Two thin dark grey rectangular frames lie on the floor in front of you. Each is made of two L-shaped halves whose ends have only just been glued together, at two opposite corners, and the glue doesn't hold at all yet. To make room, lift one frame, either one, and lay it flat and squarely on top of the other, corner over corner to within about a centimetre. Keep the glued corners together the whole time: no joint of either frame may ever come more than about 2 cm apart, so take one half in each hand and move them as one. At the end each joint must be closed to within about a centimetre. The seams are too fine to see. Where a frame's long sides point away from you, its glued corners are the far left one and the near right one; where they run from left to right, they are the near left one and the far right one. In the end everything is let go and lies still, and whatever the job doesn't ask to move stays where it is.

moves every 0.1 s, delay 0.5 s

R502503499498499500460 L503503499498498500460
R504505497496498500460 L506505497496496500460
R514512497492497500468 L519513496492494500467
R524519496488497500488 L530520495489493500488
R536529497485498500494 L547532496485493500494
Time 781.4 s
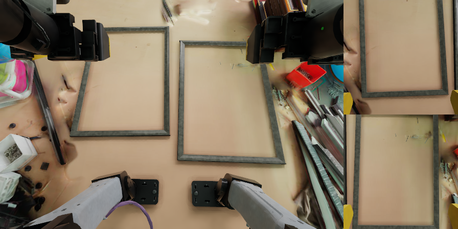C569 R552565306503587549600498497093 L453565310501588547600500498093

R541534498485497500500 L555541497482492499500
R546543499485497499500 L562552498481493499500
R547552500484498499500 L563559498482493498500
R548561500483498499500 L564563498483494498500
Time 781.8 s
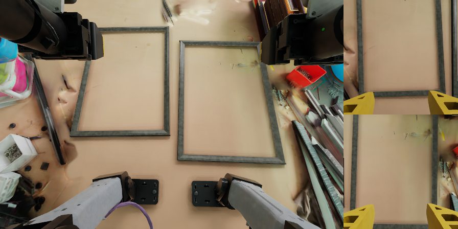C569 R555567306504589545600497498046 L457566311501589546600500498046

R550565501483499498500 L566563502484494497500
R550565503485500497500 L563562507487496497500
R549565505487501497500 L562564508488497497500
R539564511491501497500 L549563512492499496500
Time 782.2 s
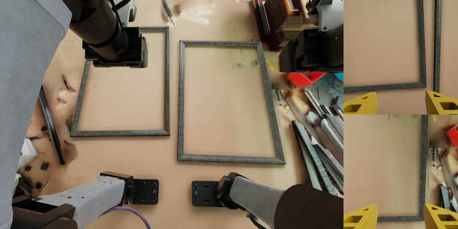C569 R569579306504595530600497497043 L478579310503596529600498495043

R531564515495501497500 L538562516495500496500
R517560518498501498500 L520559520498500497500
R510557521 L510556522
R504549521499501500500 L504548521498500499500
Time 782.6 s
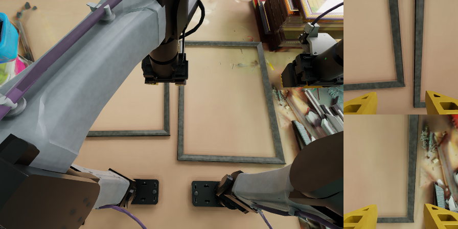C569 R583600307502599512600498496043 L499600310502599511600499495043

R500543520497501501500 L500541519497500500500
R496531515496501501500 L497530514496500500500
R495521509496501501500 L497519510496500500500
R498509504497501501500 L499508505497501499500
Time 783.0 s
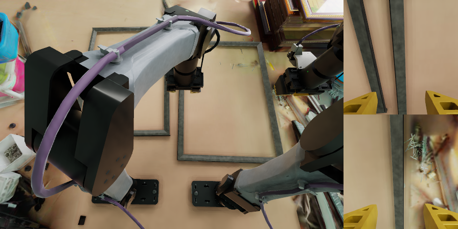C569 R591620311503600506600498495043 L509620315502600506600498494043

R499504501497502500500 L500502502497501499500
R499502500497502500500
R500501500497502500500 L500499500
hold
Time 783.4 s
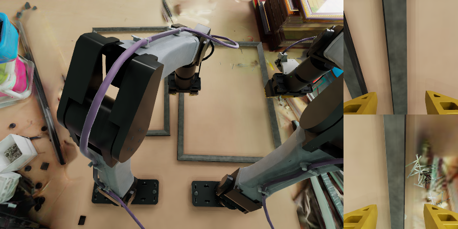C569 R591633316501600504600499496043 L509633320500600503600500495043

hold
hold
hold
R499500498
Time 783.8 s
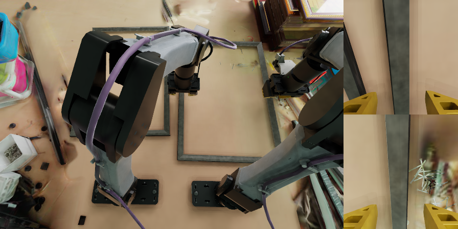C569 R591634316501600503600500496043 L509635321500600502600500494043

R497500496 L499500498
R497500496 L499501496
R498500496 L498501495
R498500496 L498501495
R498500497 L498500496
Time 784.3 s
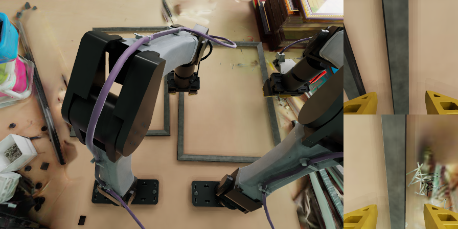C569 R591634317501600503600499495043 L509634321501600502600499494043

R498500497 L498500496
R498500497 L498501496
R498500497 L498501496
R498500497 L498501496
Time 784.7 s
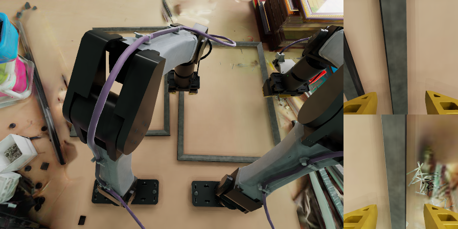C569 R591634317502600503600499495043 L509634322502600502600498494043

R498500497 L498501496
R498500498 L498500496
R499500498 L498500496
L498500497
L499500498
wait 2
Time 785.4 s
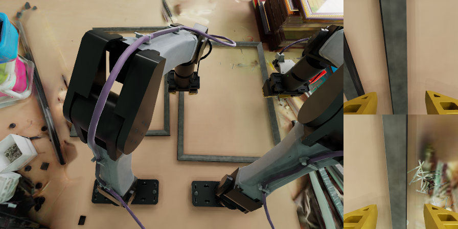C569 R591634317501600502600499495043 L509634321502600502600498494043

hold
hold
hold
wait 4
R500504504501500500509 L501504504501499500509
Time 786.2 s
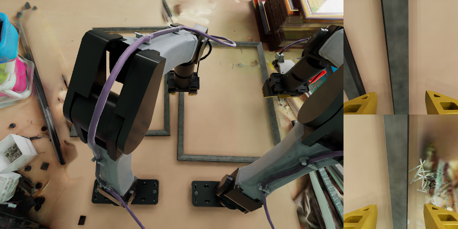C569 R591634317501600501600499495043 L509634321501600500600499494043

R501508508501500500509 L501508507501499500509
R501513511501500500505 L501512511501499500505
R501516514 L501514514
R501513515502499499500 L502511514
R502508516503499498500 L503508513503499498500
R503503514503500498500 L503503510503500498500
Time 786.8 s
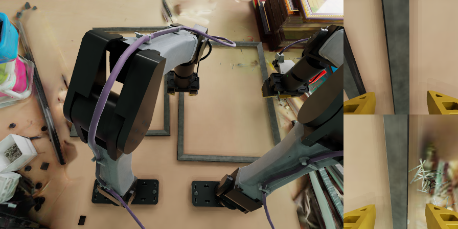C569 R591634316501600501600499495048 L509635320501600500600499494049

R504500511503500498500 L503501509503500498500
R504500509503500498500 L504500507503500498500
R504500508503500498500 L504500507503500498500
R504500507503500498500 L504500507503500499500
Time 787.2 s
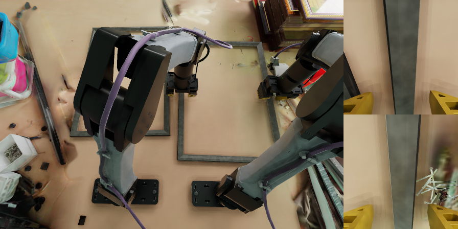C569 R589639317499600498600501496051 L508639322499600497600501495051

R504500508503500498500 L504500507503500499500
R504500508503500498500 L504500507503500499500
R504500508503500498500 L503501505503500499500
R504500508503500499500 L503501505503500499500
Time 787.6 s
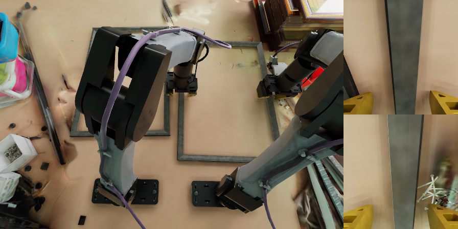C569 R589640318499600498600501496051 L508640322500600497600500496051

R504500508503500499500 L503501505
R503500507503500499500 L503501505503500499500
R503500506 L503501505
R502501506 L502501504
R502501506 L502501503
R502501506
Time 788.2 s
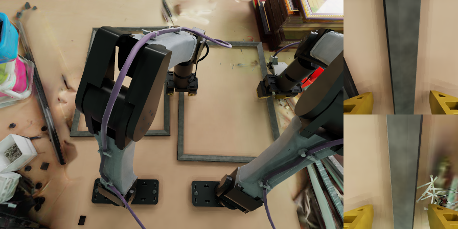C569 R590639318499600498600501496051 L508639323500600497600500496051

R502501505
R502501505
R502501505
R502501505
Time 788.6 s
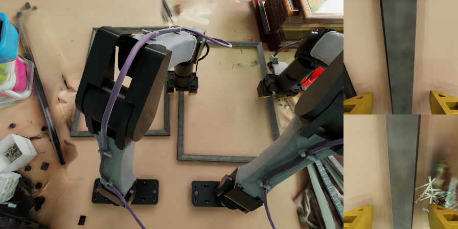C569 R590639319499600498600501496051 L508639324501600499600499496051

R502501505
R501501504 L499501498
R501501503 L499501498
R500501502 L499501498
L499501498
L499501498
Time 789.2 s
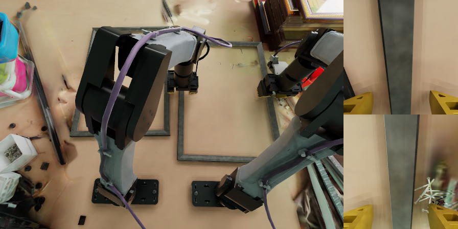C569 R590639319500600499600500496051 L509639324501600500600499496051

L498501498
L498501498
L498501498
hold
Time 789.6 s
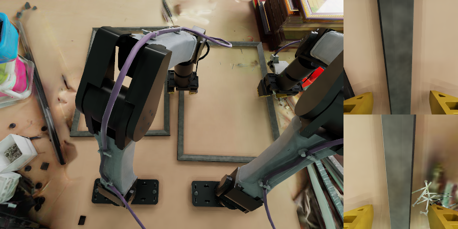C569 R590639320500600500600500496051 L509639324501600500600499496051

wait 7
R500500500500500500486 L500499500500500500486
R500500500500500500486 L500500500500500500486
R500500500500500500460 L500500500500500500460
R500500500500500500462 L500500500500500500462
R500500500500500500481 L500500500500500500480
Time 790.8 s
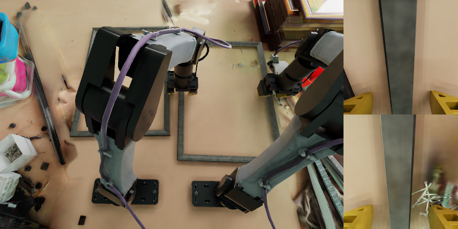C569 R590640320501600500600500496051 L508640324501600499600499496051

R500500500500500500481 L500500500500500500482
R500500500500500500481 L500500500500500500482
L500500500500500500482
hold
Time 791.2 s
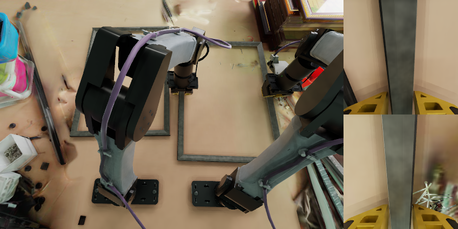C569 R590640320500600500600500496020 L508640324501600499600499496020

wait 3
R498498500 L500497501
R496497501 L499495503
R494495503 L498493504
R492493505 L498491505
R493492505 L497490506
R495492505 L497489507500500499490
R498493501 L496492505
R498495499 L496494502
R497497497 L496495501
R497497497 L497494500
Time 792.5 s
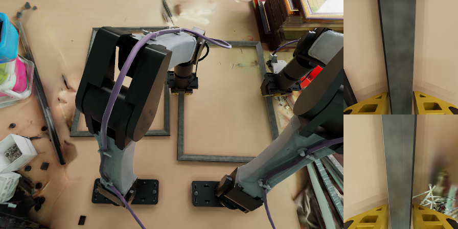C569 R589639321501600501600499496020 L509640324501600499600499496020

R497497497 L497495500
R497497497 L497495500
R497497497 L497495500
R497497497 L497494500
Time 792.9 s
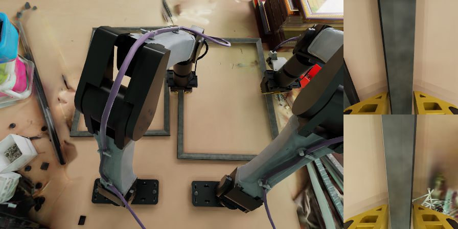C569 R589638323501600502600499496020 L508639325501600500600499496020

R498497498 L497495500
R498497498 L497495500
R498498499 L497495500
R498498498 L497495500
R498498498 L497495500
R498498498 L498495500
R498498498 L500495500
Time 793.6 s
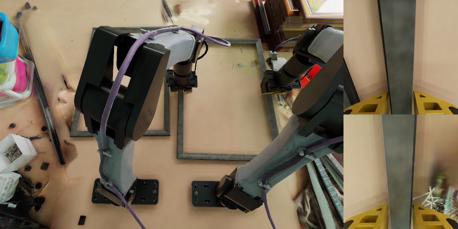C569 R589638322501600501600499496020 L508639325501600500600499496020

R498498498 L501495501
R498498499 L502495502
R499498499 L502495503
L502495503
L502495503
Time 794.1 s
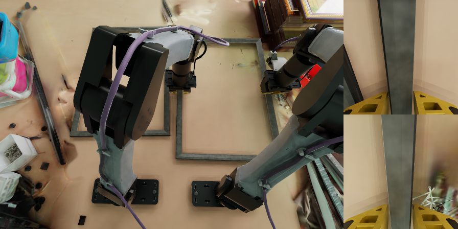C569 R589638322501600501600499496020 L507639325501600499600499496020

L503495503
L503495503
L502495503
L502496501
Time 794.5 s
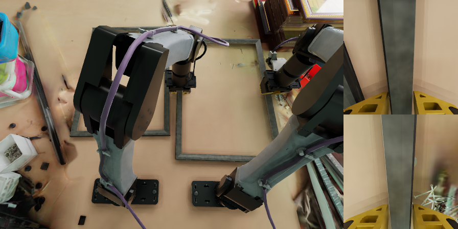C569 R589638322500600500600500496020 L507639324501600498600499496020

L502496501
L502497502
L502497502
R500497500 L502493502
R499495499500500501490 L502489503500500500490
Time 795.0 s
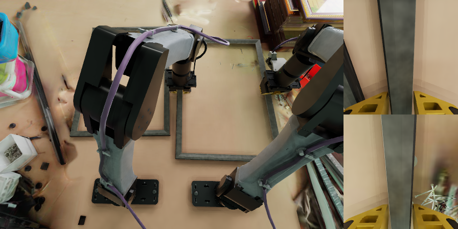C569 R588638322500600500600500496020 L507639325501600499600499496020

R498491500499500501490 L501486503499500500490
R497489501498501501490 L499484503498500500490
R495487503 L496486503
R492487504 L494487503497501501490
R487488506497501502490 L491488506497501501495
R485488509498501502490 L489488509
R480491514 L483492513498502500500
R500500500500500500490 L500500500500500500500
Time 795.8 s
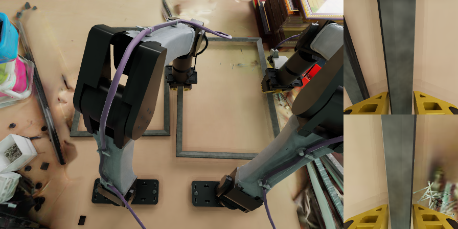C569 R589636322500600500600500495020 L507636326501600499600499495020

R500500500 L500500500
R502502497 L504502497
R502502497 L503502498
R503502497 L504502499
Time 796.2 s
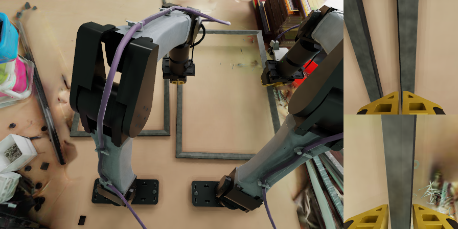C569 R586630326500600500600500495020 L505629329501600499600499495000

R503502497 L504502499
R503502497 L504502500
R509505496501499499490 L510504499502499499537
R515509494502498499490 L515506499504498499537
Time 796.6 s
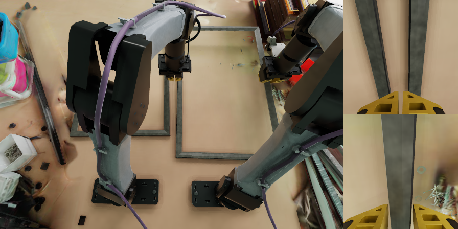C569 R584628328501600501600499496020 L502627331501600499600499496000

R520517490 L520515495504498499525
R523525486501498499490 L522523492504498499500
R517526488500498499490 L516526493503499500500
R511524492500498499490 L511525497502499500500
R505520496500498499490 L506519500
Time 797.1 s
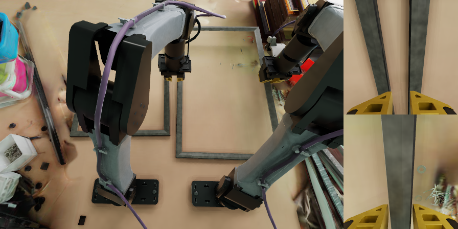C569 R584628328501600501600499496020 L502627331501600499600499496013

R502518495499499500490 L503517499500499500500
R501512496 L502512498
R500507497 L501507500
R500507497 L501507500
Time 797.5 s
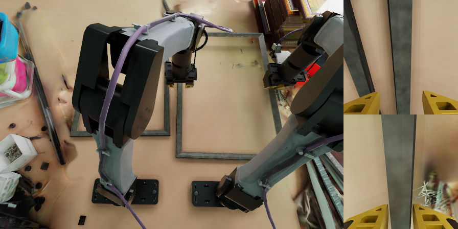C569 R589633324501600501600499495020 L507633327501600499600499496037

R500507497 L501507500
R500507497 L502507499
R500507497 L502507499
R500507497 L501507500
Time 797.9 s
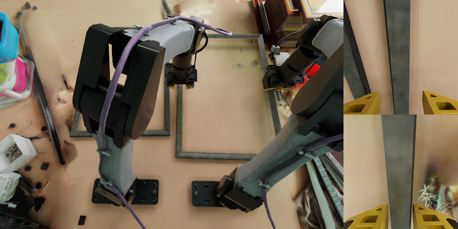C569 R589634324501600501600499496020 L507634327501600499600499496037

R500507497 L501507500
R500507497 L501507500
R500507497 L501507500
R500507497 L501507500
R500507497 L501506500
R500507497 L501505500
R500506498 L502503500
R500505499 L502502501
R501503500 L502502501
R501503500 L502502501
R501503500 L502502501
R501503500 L502502501
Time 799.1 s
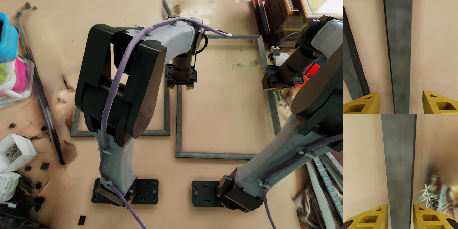C569 R589635324501600500600500496020 L507635327501600498600499496038

R500502500 L502502500
R500502499 L502502500
R501502499 L501502499
R501502499 L500502499
L500501499
L500502498
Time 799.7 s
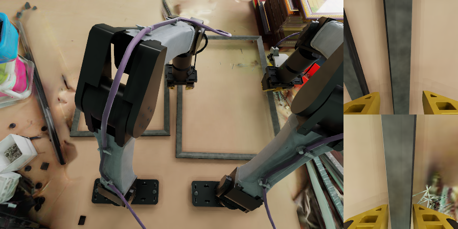C569 R589635324500600500600500496020 L507635327501600499600499496038

L500501498
L500501498
R501504501501499500490 L501504499501500499500
R501507502502500499490 L501508501
R501510501 L500512499
R500512501 L499513498
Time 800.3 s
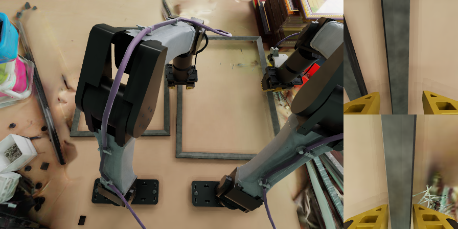C569 R589635324500600500600500496020 L508635327501600499600499497038

R500508501501500500490 L498513496
R500506501 L498510496
R500503500 L498506497499500501500
R500502500500500501490 L498503498
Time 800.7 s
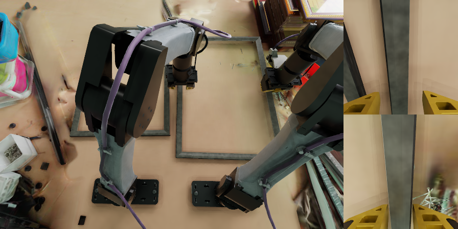C569 R589637323501600501600499497020 L508636328502600500600498497038

L498502498
L499501498
L499500498
L499500498
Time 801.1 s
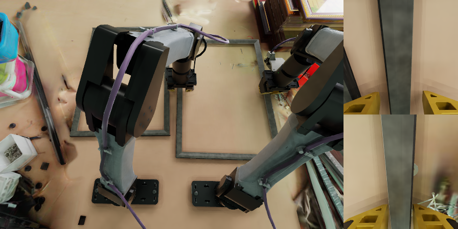C569 R589639323501600501600499497020 L507639327502600500600498497038

L499500498
L499500498
L499500498
L499501498
L499501498
L499500498
L499500498
L499500498
L499500498
L499500498
hold
L499501498
L499500498
L499500498
hold
L499501498
L499501498
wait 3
L500500499500500500491
R500501500 L500501499500500500491
L500500499500500500466
L500500499500500500471
L500500499500500500482
L500500500500500500482
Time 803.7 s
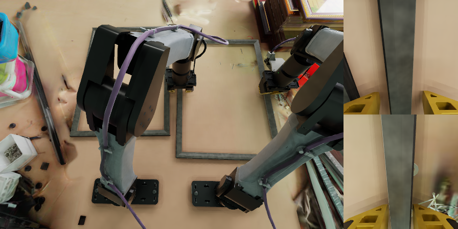C569 R589640323501600501600499497020 L507640327501600500600499497036

L500500500500500500482
hold
hold
hold
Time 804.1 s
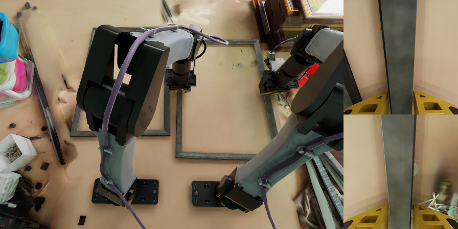C569 R589640323501600501600500497020 L507640326501600500600499497020

hold
R498498500 L499499499
R497494501 L497497499499501500490
R495492503 L497494500
R493489504 L496492502
R493488506 L497491502
R493487507 L498490503
R494489506 L499490503
R494490504 L499491504500501499490
R494490503 L499492504
R494490503 L500492505
R494490503 L500492505
R494490503 L500492505
R494490503 L500492505
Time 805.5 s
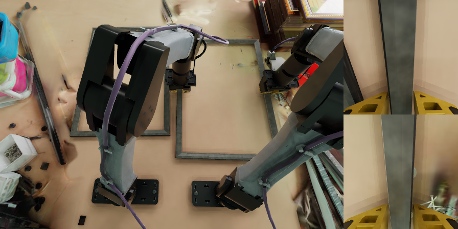C569 R589640324500600501600500497020 L507640326500600499600500497020

R494491503 L500492505
R495492503 L500493505
R497494502 L499494504
R498494501 L499496502
R499494502 L500497501
R499494502 L500497501
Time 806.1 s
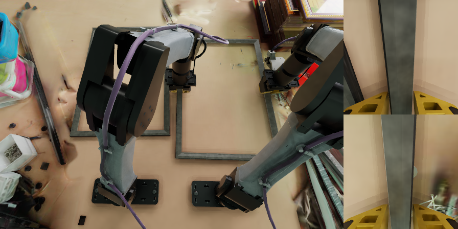C569 R589639324500600500600500497020 L507639326500600499600500496020

R499494502 L500497501
R499494502 L500497501
R499494502 L500497501
R499494502 L500497502
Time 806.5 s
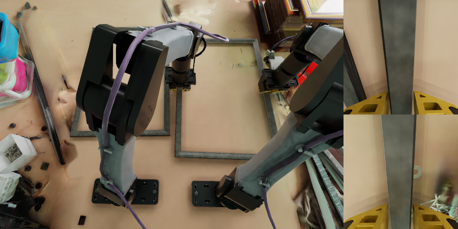C569 R588639324500600500600500497020 L507639327501600499600499496020

R499494502 L500497502
R499494502 L501497501
R499495502 L501497501
R499495502 L501497501
R499495502 L501497501
R499495502 L501497501
R500495502 L501497501
R500495502 L501497501
R501496501 L502497501
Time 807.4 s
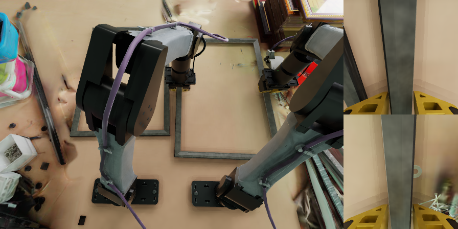C569 R588639324500600500600500497020 L506639327500600499600499496020

R501496500 L502497501
R501496500 L501498501
R501496500
R501496500
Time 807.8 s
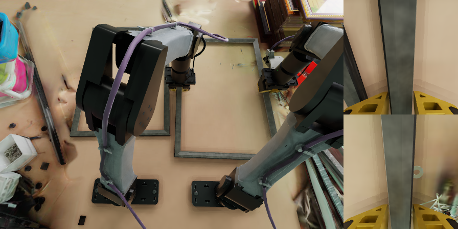C569 R587638324500600500600500496020 L506639327501600499600499496020

R500493500 L499496500500500500490
R499491499500500500490 L498493500499500501490
R498488500499500500490 L497490501
R497486501499501501490 L496489501498500501490
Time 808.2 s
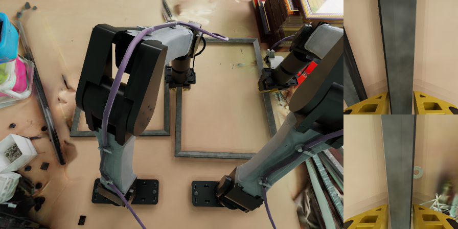C569 R587638324500600500600500496020 L507638327501600499600499496020

R495484504 L494489501497500501490
R493484505 L492489502497501501490
R489485508 L489489505497501501490
R486486510499501500490 L486491507497502501490
R481488514 L481494511497502501490
R478492516 L478498513498502501490
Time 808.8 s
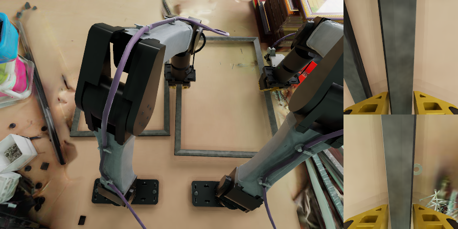C569 R587636325499600499600501496020 L506635328501600499600499496020

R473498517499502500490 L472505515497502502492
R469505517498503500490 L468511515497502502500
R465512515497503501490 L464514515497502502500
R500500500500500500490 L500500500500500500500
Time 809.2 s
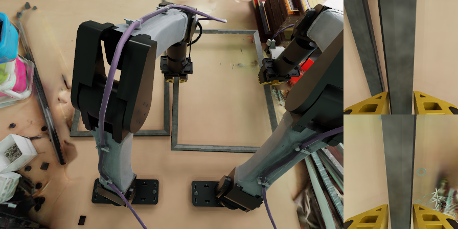C569 R584630329500600500600500496020 L503629332502600499600498496015

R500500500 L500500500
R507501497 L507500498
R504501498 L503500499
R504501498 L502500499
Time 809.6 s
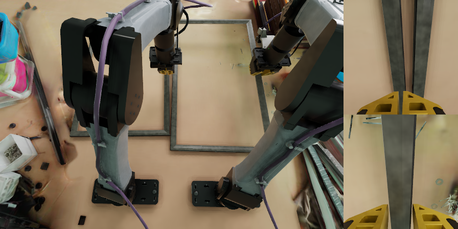C569 R576626335501600502600499497020 L496626338502600500600498496000

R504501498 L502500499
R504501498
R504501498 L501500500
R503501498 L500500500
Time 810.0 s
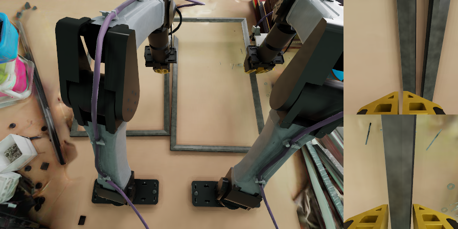C569 R572626337500600503600500497020 L492627339503600500600497496000

R503501498
R503501498
R503501498
R503501498
R503501498
R503501498
R503501498
R503501498
R502501498
R502500499
hold
hold
R502499501
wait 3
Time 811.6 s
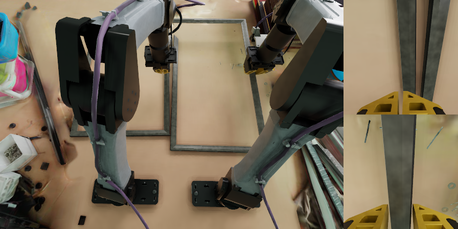C569 R572626336500600502600500497020 L492627339503600500600497496000

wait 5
R499499501
R497499502
R496498503501500501490
R496498503
R496498503
R496498503
R496498503
R497498503
R497498503
R498499502
R498498502
R498498502
R497499503
R497499503
R498498503
R498498502
R498499502
R498499503
R498499502
R498499502
R498499502
R497499503
R497499503
R498498502
R499498502
R499499502
R498499502
R498499502
R498499502
R506503500500499499490 L505504500500499500531
R513508498 L509508500501498501531
R523514494500498498490 L518514498501497501521
R533519489 L528518495501497501500
R536525485 L531520494
R533527484498500499490 L529522494500498502500
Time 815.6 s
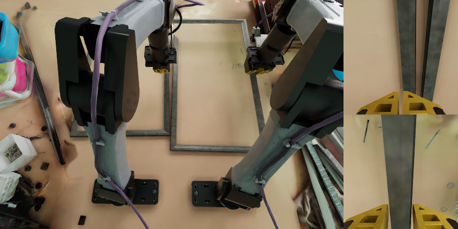C569 R572626336500600502600500497020 L492627339503600500600497496000

R521526488 L517523496499498502500
R511527491497499500490 L508524498498498503500
R504524493496499500490 L500524498497498503500
R501521493495499501490 L497523497496498504500
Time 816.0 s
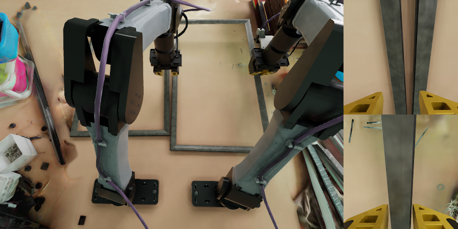C569 R578628335501600504600499497020 L497629337503600501600497496031

R500517493495500501490 L497520496496498503500
R499515492495500501490 L497516497496498503500
R499516493495500501490 L497516497496498503500
R500516493495500501490 L498515498496498503500
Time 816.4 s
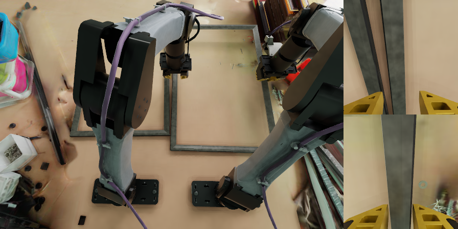C569 R584631332501600504600499496020 L504631336504600503600496495031

R500516493495500501490 L498515498496498503500
R499516493495500501490 L498515498496498503500
R500516493495500501490 L498515498496498503500
R499516493495500501490 L498515498496498503500
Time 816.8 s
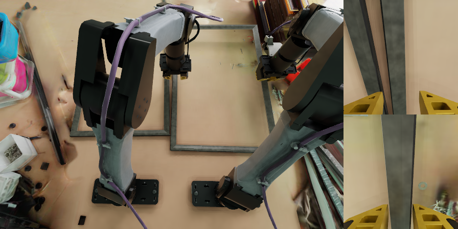C569 R584632332501600504600499497020 L503632336504600503600496495031

R499516493495500501490 L498514498497499503500
R500516493495500501490 L499508499
R500516493495500501490 L499502500
R500515493495500501490
R499516493495500501490
R500516493495500501490
R499516493495500501490
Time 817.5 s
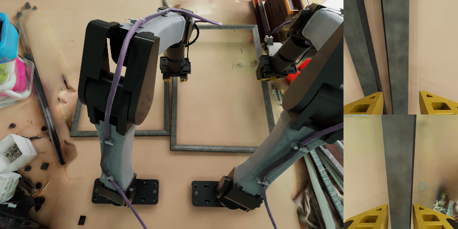C569 R584632332501600504600499497020 L503635335502600499600498496031

R499516493495500501490
R499516493495500501490
R500516493495500501490
R499516493495500501490
R499515494496500501490
R500515493496500501490
R499515493495500501490
R500515494496500501490
R500514494496500501490
R500514494496500501490
R500514495496500501490
R500514495496500501490
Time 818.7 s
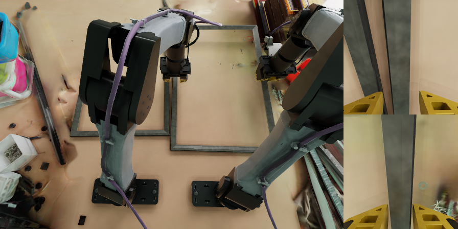C569 R584632332501600504600499497020 L503636335501600500600499496031

R500512496497500500490 L501501501
R501510498499500500490 L502503501501500499500
R501516497498500500490 L502506500
R501523494497500500490 L502509500
R500526492496500501490 L501511497
R500528491495500501490 L501512496
R500525493495500501490 L500510496499499499500
R500523493495500501490 L500507497
R500518493496500501490 L500504498
R500514494497500501490 L500504497499500500500
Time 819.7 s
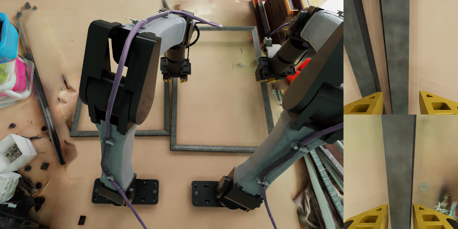C569 R584633332501600504600499497020 L503637335501600500600499496031

R500513494497500501490 L500504497
R500512495497500501490 L500503497
R500512494497500501490 L500503497
R500512494497500501490 L500503497
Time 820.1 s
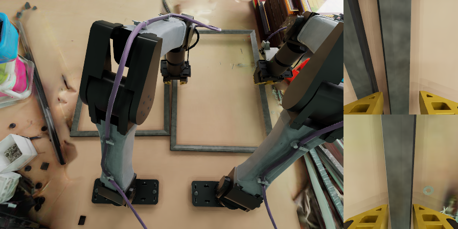C569 R583636331501600503600499497020 L503638334501600500600499497031

R500512495497500501490 L500503498
R500512495497500501490 L499503498
R500512495497500501490 L499503498
R500512495497500501490 L499503498
R500512495497500501490 L499503498
R500512495497500501490 L499503498
R500510495497500501490 L499503498
R501507496 L500503498
R502502498 L500503498
R502500499 L500502499
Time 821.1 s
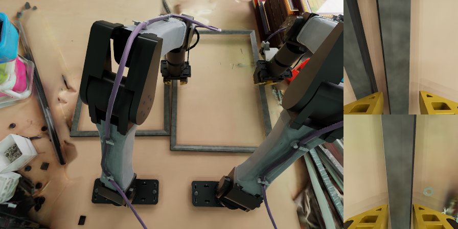C569 R583636331501600503600499497020 L503639334501600500600499497031

R502500499
R502500499
R502500499
R502500499
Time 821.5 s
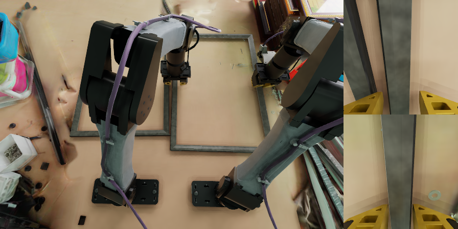C569 R583639330500600501600500497020 L503639334501600500600499497031

hold
hold
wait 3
L500500500500500500488
L500500500500500500488
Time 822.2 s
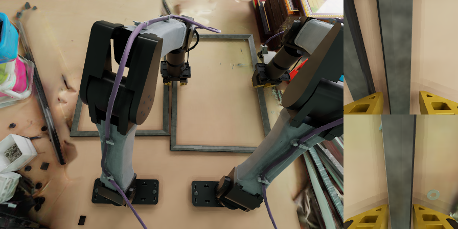C569 R583639330500600501600500497020 L503639334501600499600499497031

L500500500500500500474
L500500500500500500481
L500500500500500500482
L500500500500500500482
L500500500500500500482
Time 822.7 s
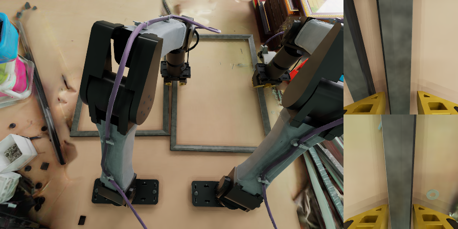C569 R583639330500600501600500497020 L503639334501600499600499497023

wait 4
R500497500 L500497500
R500495499 L500495499499500500490
R499492499498500501490 L499490500498500500490
R498488498 L497486501497500500490
R497484500497501501490 L496482502496500501490
R496482501497501501490 L495479502496501501490
R493482504497501501490 L492479503496501501490
R488484505496501502490 L488480503496501501490
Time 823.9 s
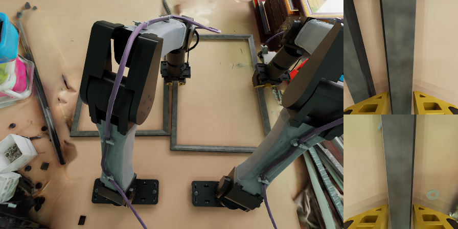C569 R583639330500600501600500497020 L503639334501600499600499497020

R482485508497502502490 L482481507496501501490
R478484512498502501490 L478481509497502501490
R469486516 L472483512
R465488519500502500490 L468486514499502500490
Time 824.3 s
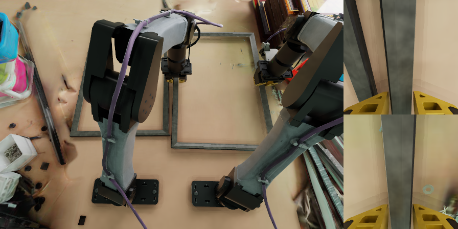C569 R584636331500600500600500496020 L503636335500600498600499496020

R460493519 L463490514
R457496518 L459493513
R454497517 L457493512499503500490
R453497516 L456493511499503500490
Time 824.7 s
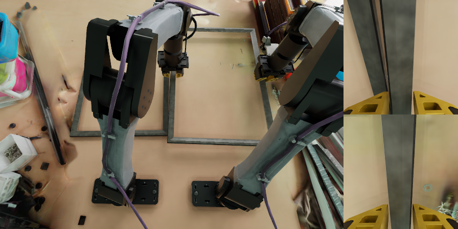C569 R582632334499600499600501495020 L500632339500600498600500496020

R452496514 L455492509499503500490
R452495513 L455492509499503500490
R451495511 L454493506499503500490
R451496510500503500490 L454493505498503500490
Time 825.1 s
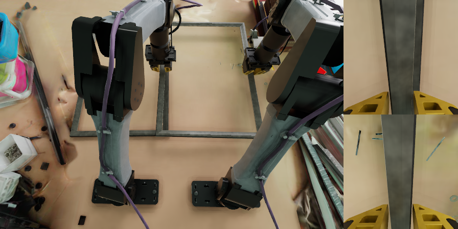C569 R571631340500600499600500496020 L489632345501600498600499497020

R450496508 L453493503498503500490
R450496507 L453493502498503500490
R450496505 L453493499
R449496503 L453492498
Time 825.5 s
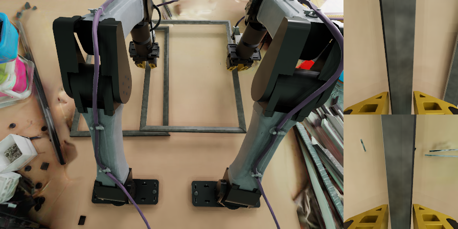C569 R557632344500600499600500497020 L475632349501600499600499497020

R449496501500503500490 L453492496499503500490
R449496500 L453493495
R449496498 L453493492
R449496497500503500490 L452494492498503499490
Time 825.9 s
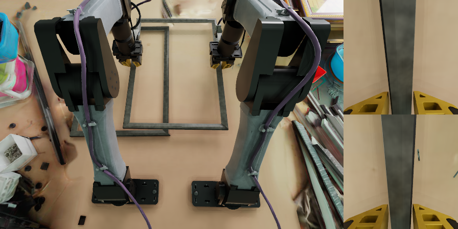C569 R543632347500600499600500497020 L461633352501600498600499498020

R449496495 L453493490498502499490
R449495494 L453493489498502499490
R451496492499502500490 L456493487
R454496490 L458493486
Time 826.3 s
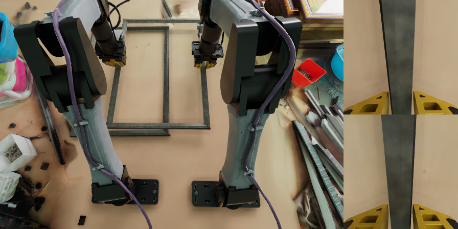C569 R529633348500600499600500498020 L448633352501600499600499498020

R459496489 L463493486
R462496488499502500490 L467493486498502499490
R469495490 L474493488499501499490
R473495492500501500490 L479493488
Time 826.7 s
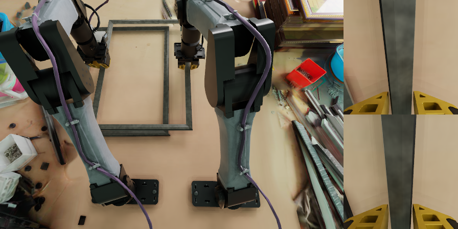C569 R514633347500600499600500498020 L432633351501600499600499499020

R480495494 L486492490
R484495496 L490492493499501499490
R488495497500501500490 L494492495
R490495498 L496493495
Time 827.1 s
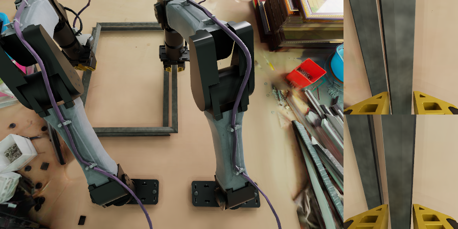C569 R501633345501600499600499499020 L418634348501600499600499500020

R494493499501500501490 L500491496499500500490
R497490500502500501490 L503489498500500500490
R497490500 L502489498
R496491500 L502489497
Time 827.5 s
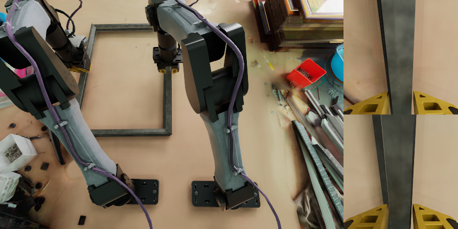C569 R497633344501600499600499499020 L414633346501600499600499500020

R495491499 L501489496
R495491499 L501489497
R495491499 L501489497
R494491499 L500489496
R494491499 L500489496
R496491499 L500489497
R497491500 L501489497
R496491500 L501489497
R496491500 L501489497
R496491500 L500489496
R497491500 L500489497
R496491500 L501489497
R496491500 L501489497
R496491500 L501489497
R497491500 L500489497
R496491500 L501489497
R497491500 L501489497
R497491500 L501489497
R497491500 L501489497
R497491500 L501489497
R497491500 L501489497
R497491500 L501489497
R497491500 L501489497
R496498502 L499496500
R495504504 L496504504501500501490
R491508507503500501490 L494507505502500501490
R487511508504501502490 L492510507
R487514508504500502490 L493512507
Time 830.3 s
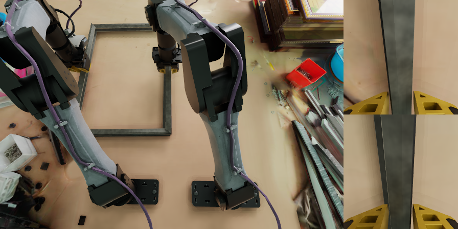C569 R497633344501600499600499500020 L414633346501600499600499500020

R487516508503500502490 L493514507
R489516505 L494515505
R490516503 L496515504
R493514500499500501490 L498514501
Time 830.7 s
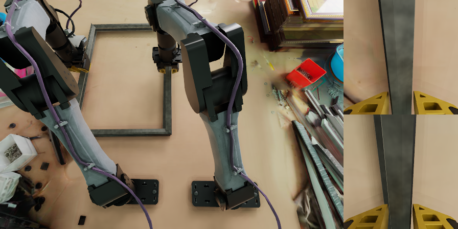C569 R496633344501600499600499500020 L414633346501600499600499500020

R496511497498500500490 L500512499499500499490
R496510497 L500511499
R496511498 L500511499
R495510498 L500511499
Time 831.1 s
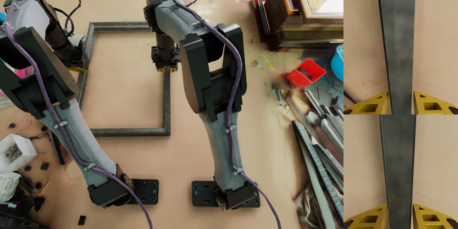C569 R495634345501600502600499500020 L413633347500600501600500500020

R495510498 L500512499
R495511498 L500512499
R495510498 L500511499
R495511498 L500511499
R495511498 L500511499
R496510499 L500511499
R496511499 L500511499
R496511499 L499510500
R496510499 L499510500
R496510499 L499510500
R496511499 L499510500
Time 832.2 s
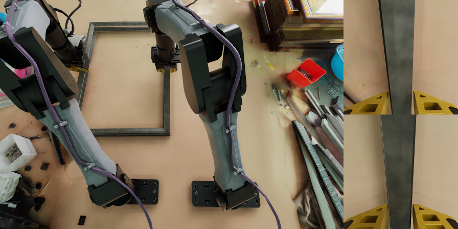C569 R495634345501600502600499500020 L413634347500600501600500500020

R496510499 L499510500
R496511499 L499510500
R496511499 L499510500
R496510499 L499509501
R496511499 L499507501
R496510499 L499505501
R496511499 L499503501
R496511499 L499502502
R496510499 L499502501
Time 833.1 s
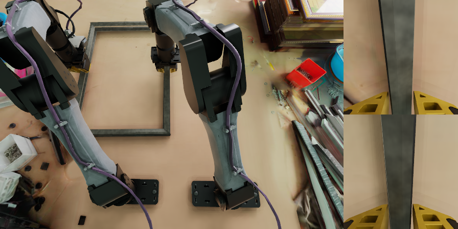C569 R495634345501600502600499500020 L413635347500600500600500500020

R496510499 L499502501
R496510499 L499502501
R495513499 L499502501
R493516500 L499502501
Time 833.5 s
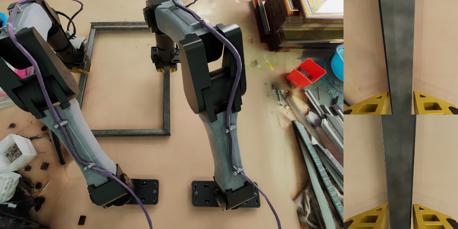C569 R495634345501600502600499500020 L413636347500600500600500500020

R492518500 L499502501
R492520501 L499502501
R493520501 L499502501
R495518501499501501490 L499502501
R499510500 L499502501
R503503498 L499502501
R503503497 L499502501
R503503498 L499502501
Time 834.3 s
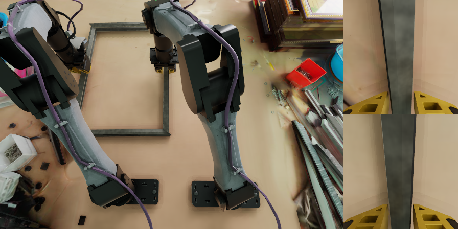C569 R494635345500600502600500500020 L413636347500600500600500500020

R502502498
R501502498
R501502498
R501502498 L499499502
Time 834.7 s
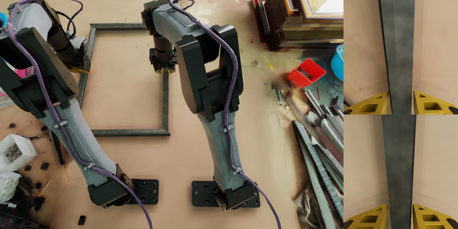C569 R493636345500600502600500500020 L413636347500600500600500500020

R502502498 L499499502
R502502498
hold
L499499502
L499499502
L499499502
L499498502
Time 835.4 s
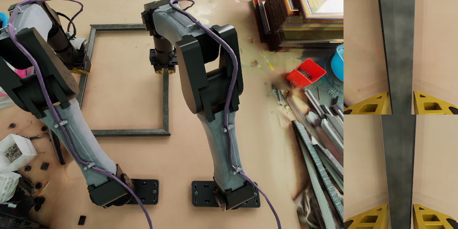C569 R494636345501600502600499500020 L413637347501600499600499500020

L499498502
L499498502
L499498502
L499498502
L499498502
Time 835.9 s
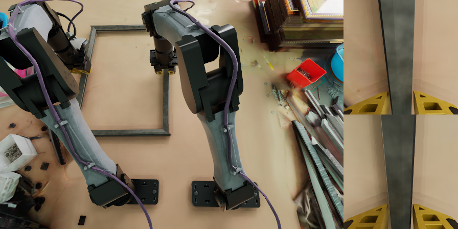C569 R494637344501600501600499500020 L413637347501600499600499500020

L499498502
L499498502
L499498502
L499498502
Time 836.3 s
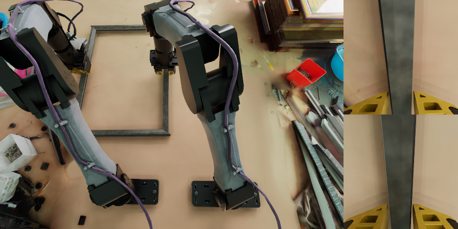C569 R494637344500600501600500500020 L413637347501600499600499500020

L499498502
L499498502
L499498502
R500500500500500500540 L500499501500500500540
R500500500500500500540 L500500500500500500540
R501499499500500500532 L500500499499500500533
R502498498 L502501496
R504493496498500498500 L504496493497500498500
R505486495498500498500 L505490490496500498500
R504471496501500498500 L505476491499501498500
R503456497504501498500 L505463491501501498500
R502443497511501499500 L505451488508501498500
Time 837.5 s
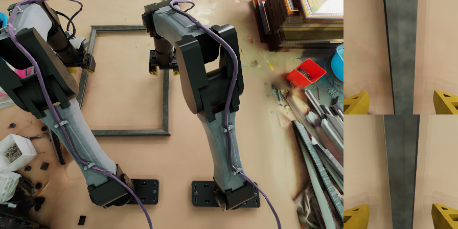C569 R493638344499600501600501500059 L412636347500600500600500500060

R500437495517501499500 L503438487514502499500
R503441486518502498500 L505430479518502500500
R503449482517503496500 L505429479520502501500
R501460482514502495500 L506440479516502500500
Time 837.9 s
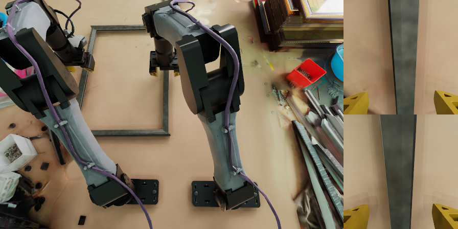C569 R494637343500600499600500500060 L412635348500600501600500500060

R501466485512502495500 L507450480513502500500
R503479491508502495500 L507468485508502500500
R503489497505502496500 L508480487504501499500
R503498501503503496500 L507487493
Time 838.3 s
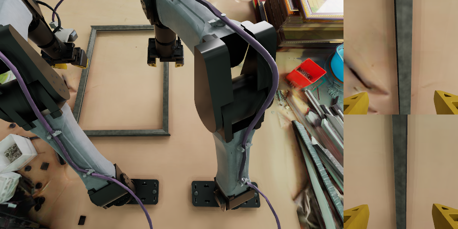C569 R494617339496599514600504500060 L412621343502599511600498500060

R503503502502502495500 L507491494501501500500
R502502503502502495500 L506491494
R502500504502502496500 L506491494
R502500504502502496500 L507491494
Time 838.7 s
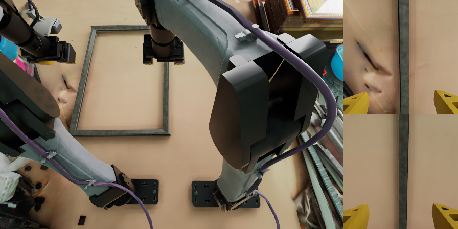C569 R494606333496597523600504501060 L411609338501598522600499501060

R502500504502502496500 L506491494
R502500504502502496500 L506491494
R502500504502502496500 L506491494
R502500504502502496500 L507491494
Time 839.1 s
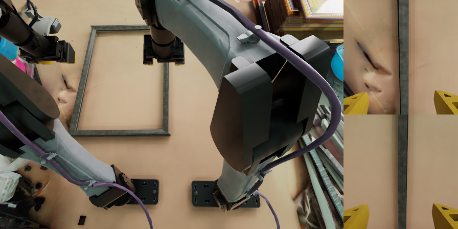C569 R494606333496597523600504501060 L411608337501597523600499501061

R501500503502502496500 L506491494
R500500503502501497500 L506491494
R500500503 L506490495
R500500503 L506491495
R500501503 L506490495
R500500503 L506490495
R499501502 L506491495
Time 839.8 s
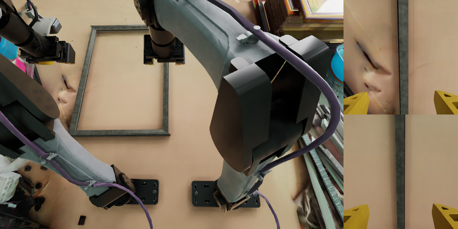C569 R494606333499597524600501500060 L411608337501597522600498501061

R499501502 L506490495
R499501502 L506490495
R499501502 L506491495
R499501502 L506490495
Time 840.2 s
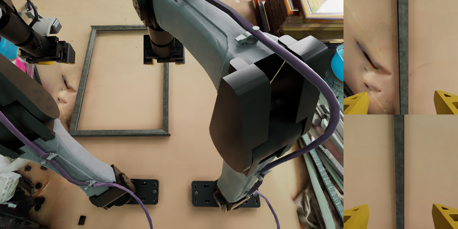C569 R495606333500597525600500500060 L411608337501597522600498501061

R499501502 L506490495
R499501502 L506491495
R499501502 L506491495
R499501502 L506490495
R499501502 L506490495
R499501502 L506490495
R499501502 L506490495
R499501502 L506490495
L505491496
L504495497
L504500498
L504501498
L504501498
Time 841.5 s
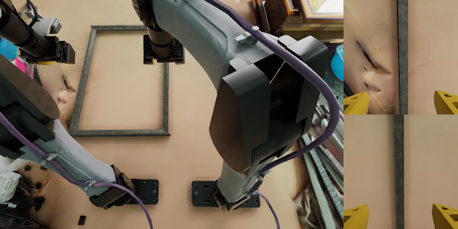C569 R495606333500597525600500499060 L412608337501597522600498501061

L504501498
L504501498
L504501498
L504501498
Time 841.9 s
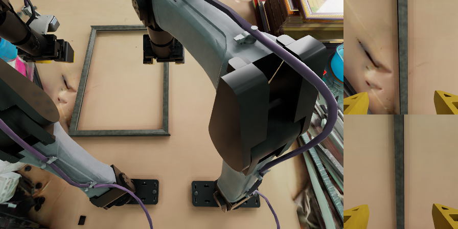C569 R494606334500597526600500499060 L412606336500597524600500500061

done
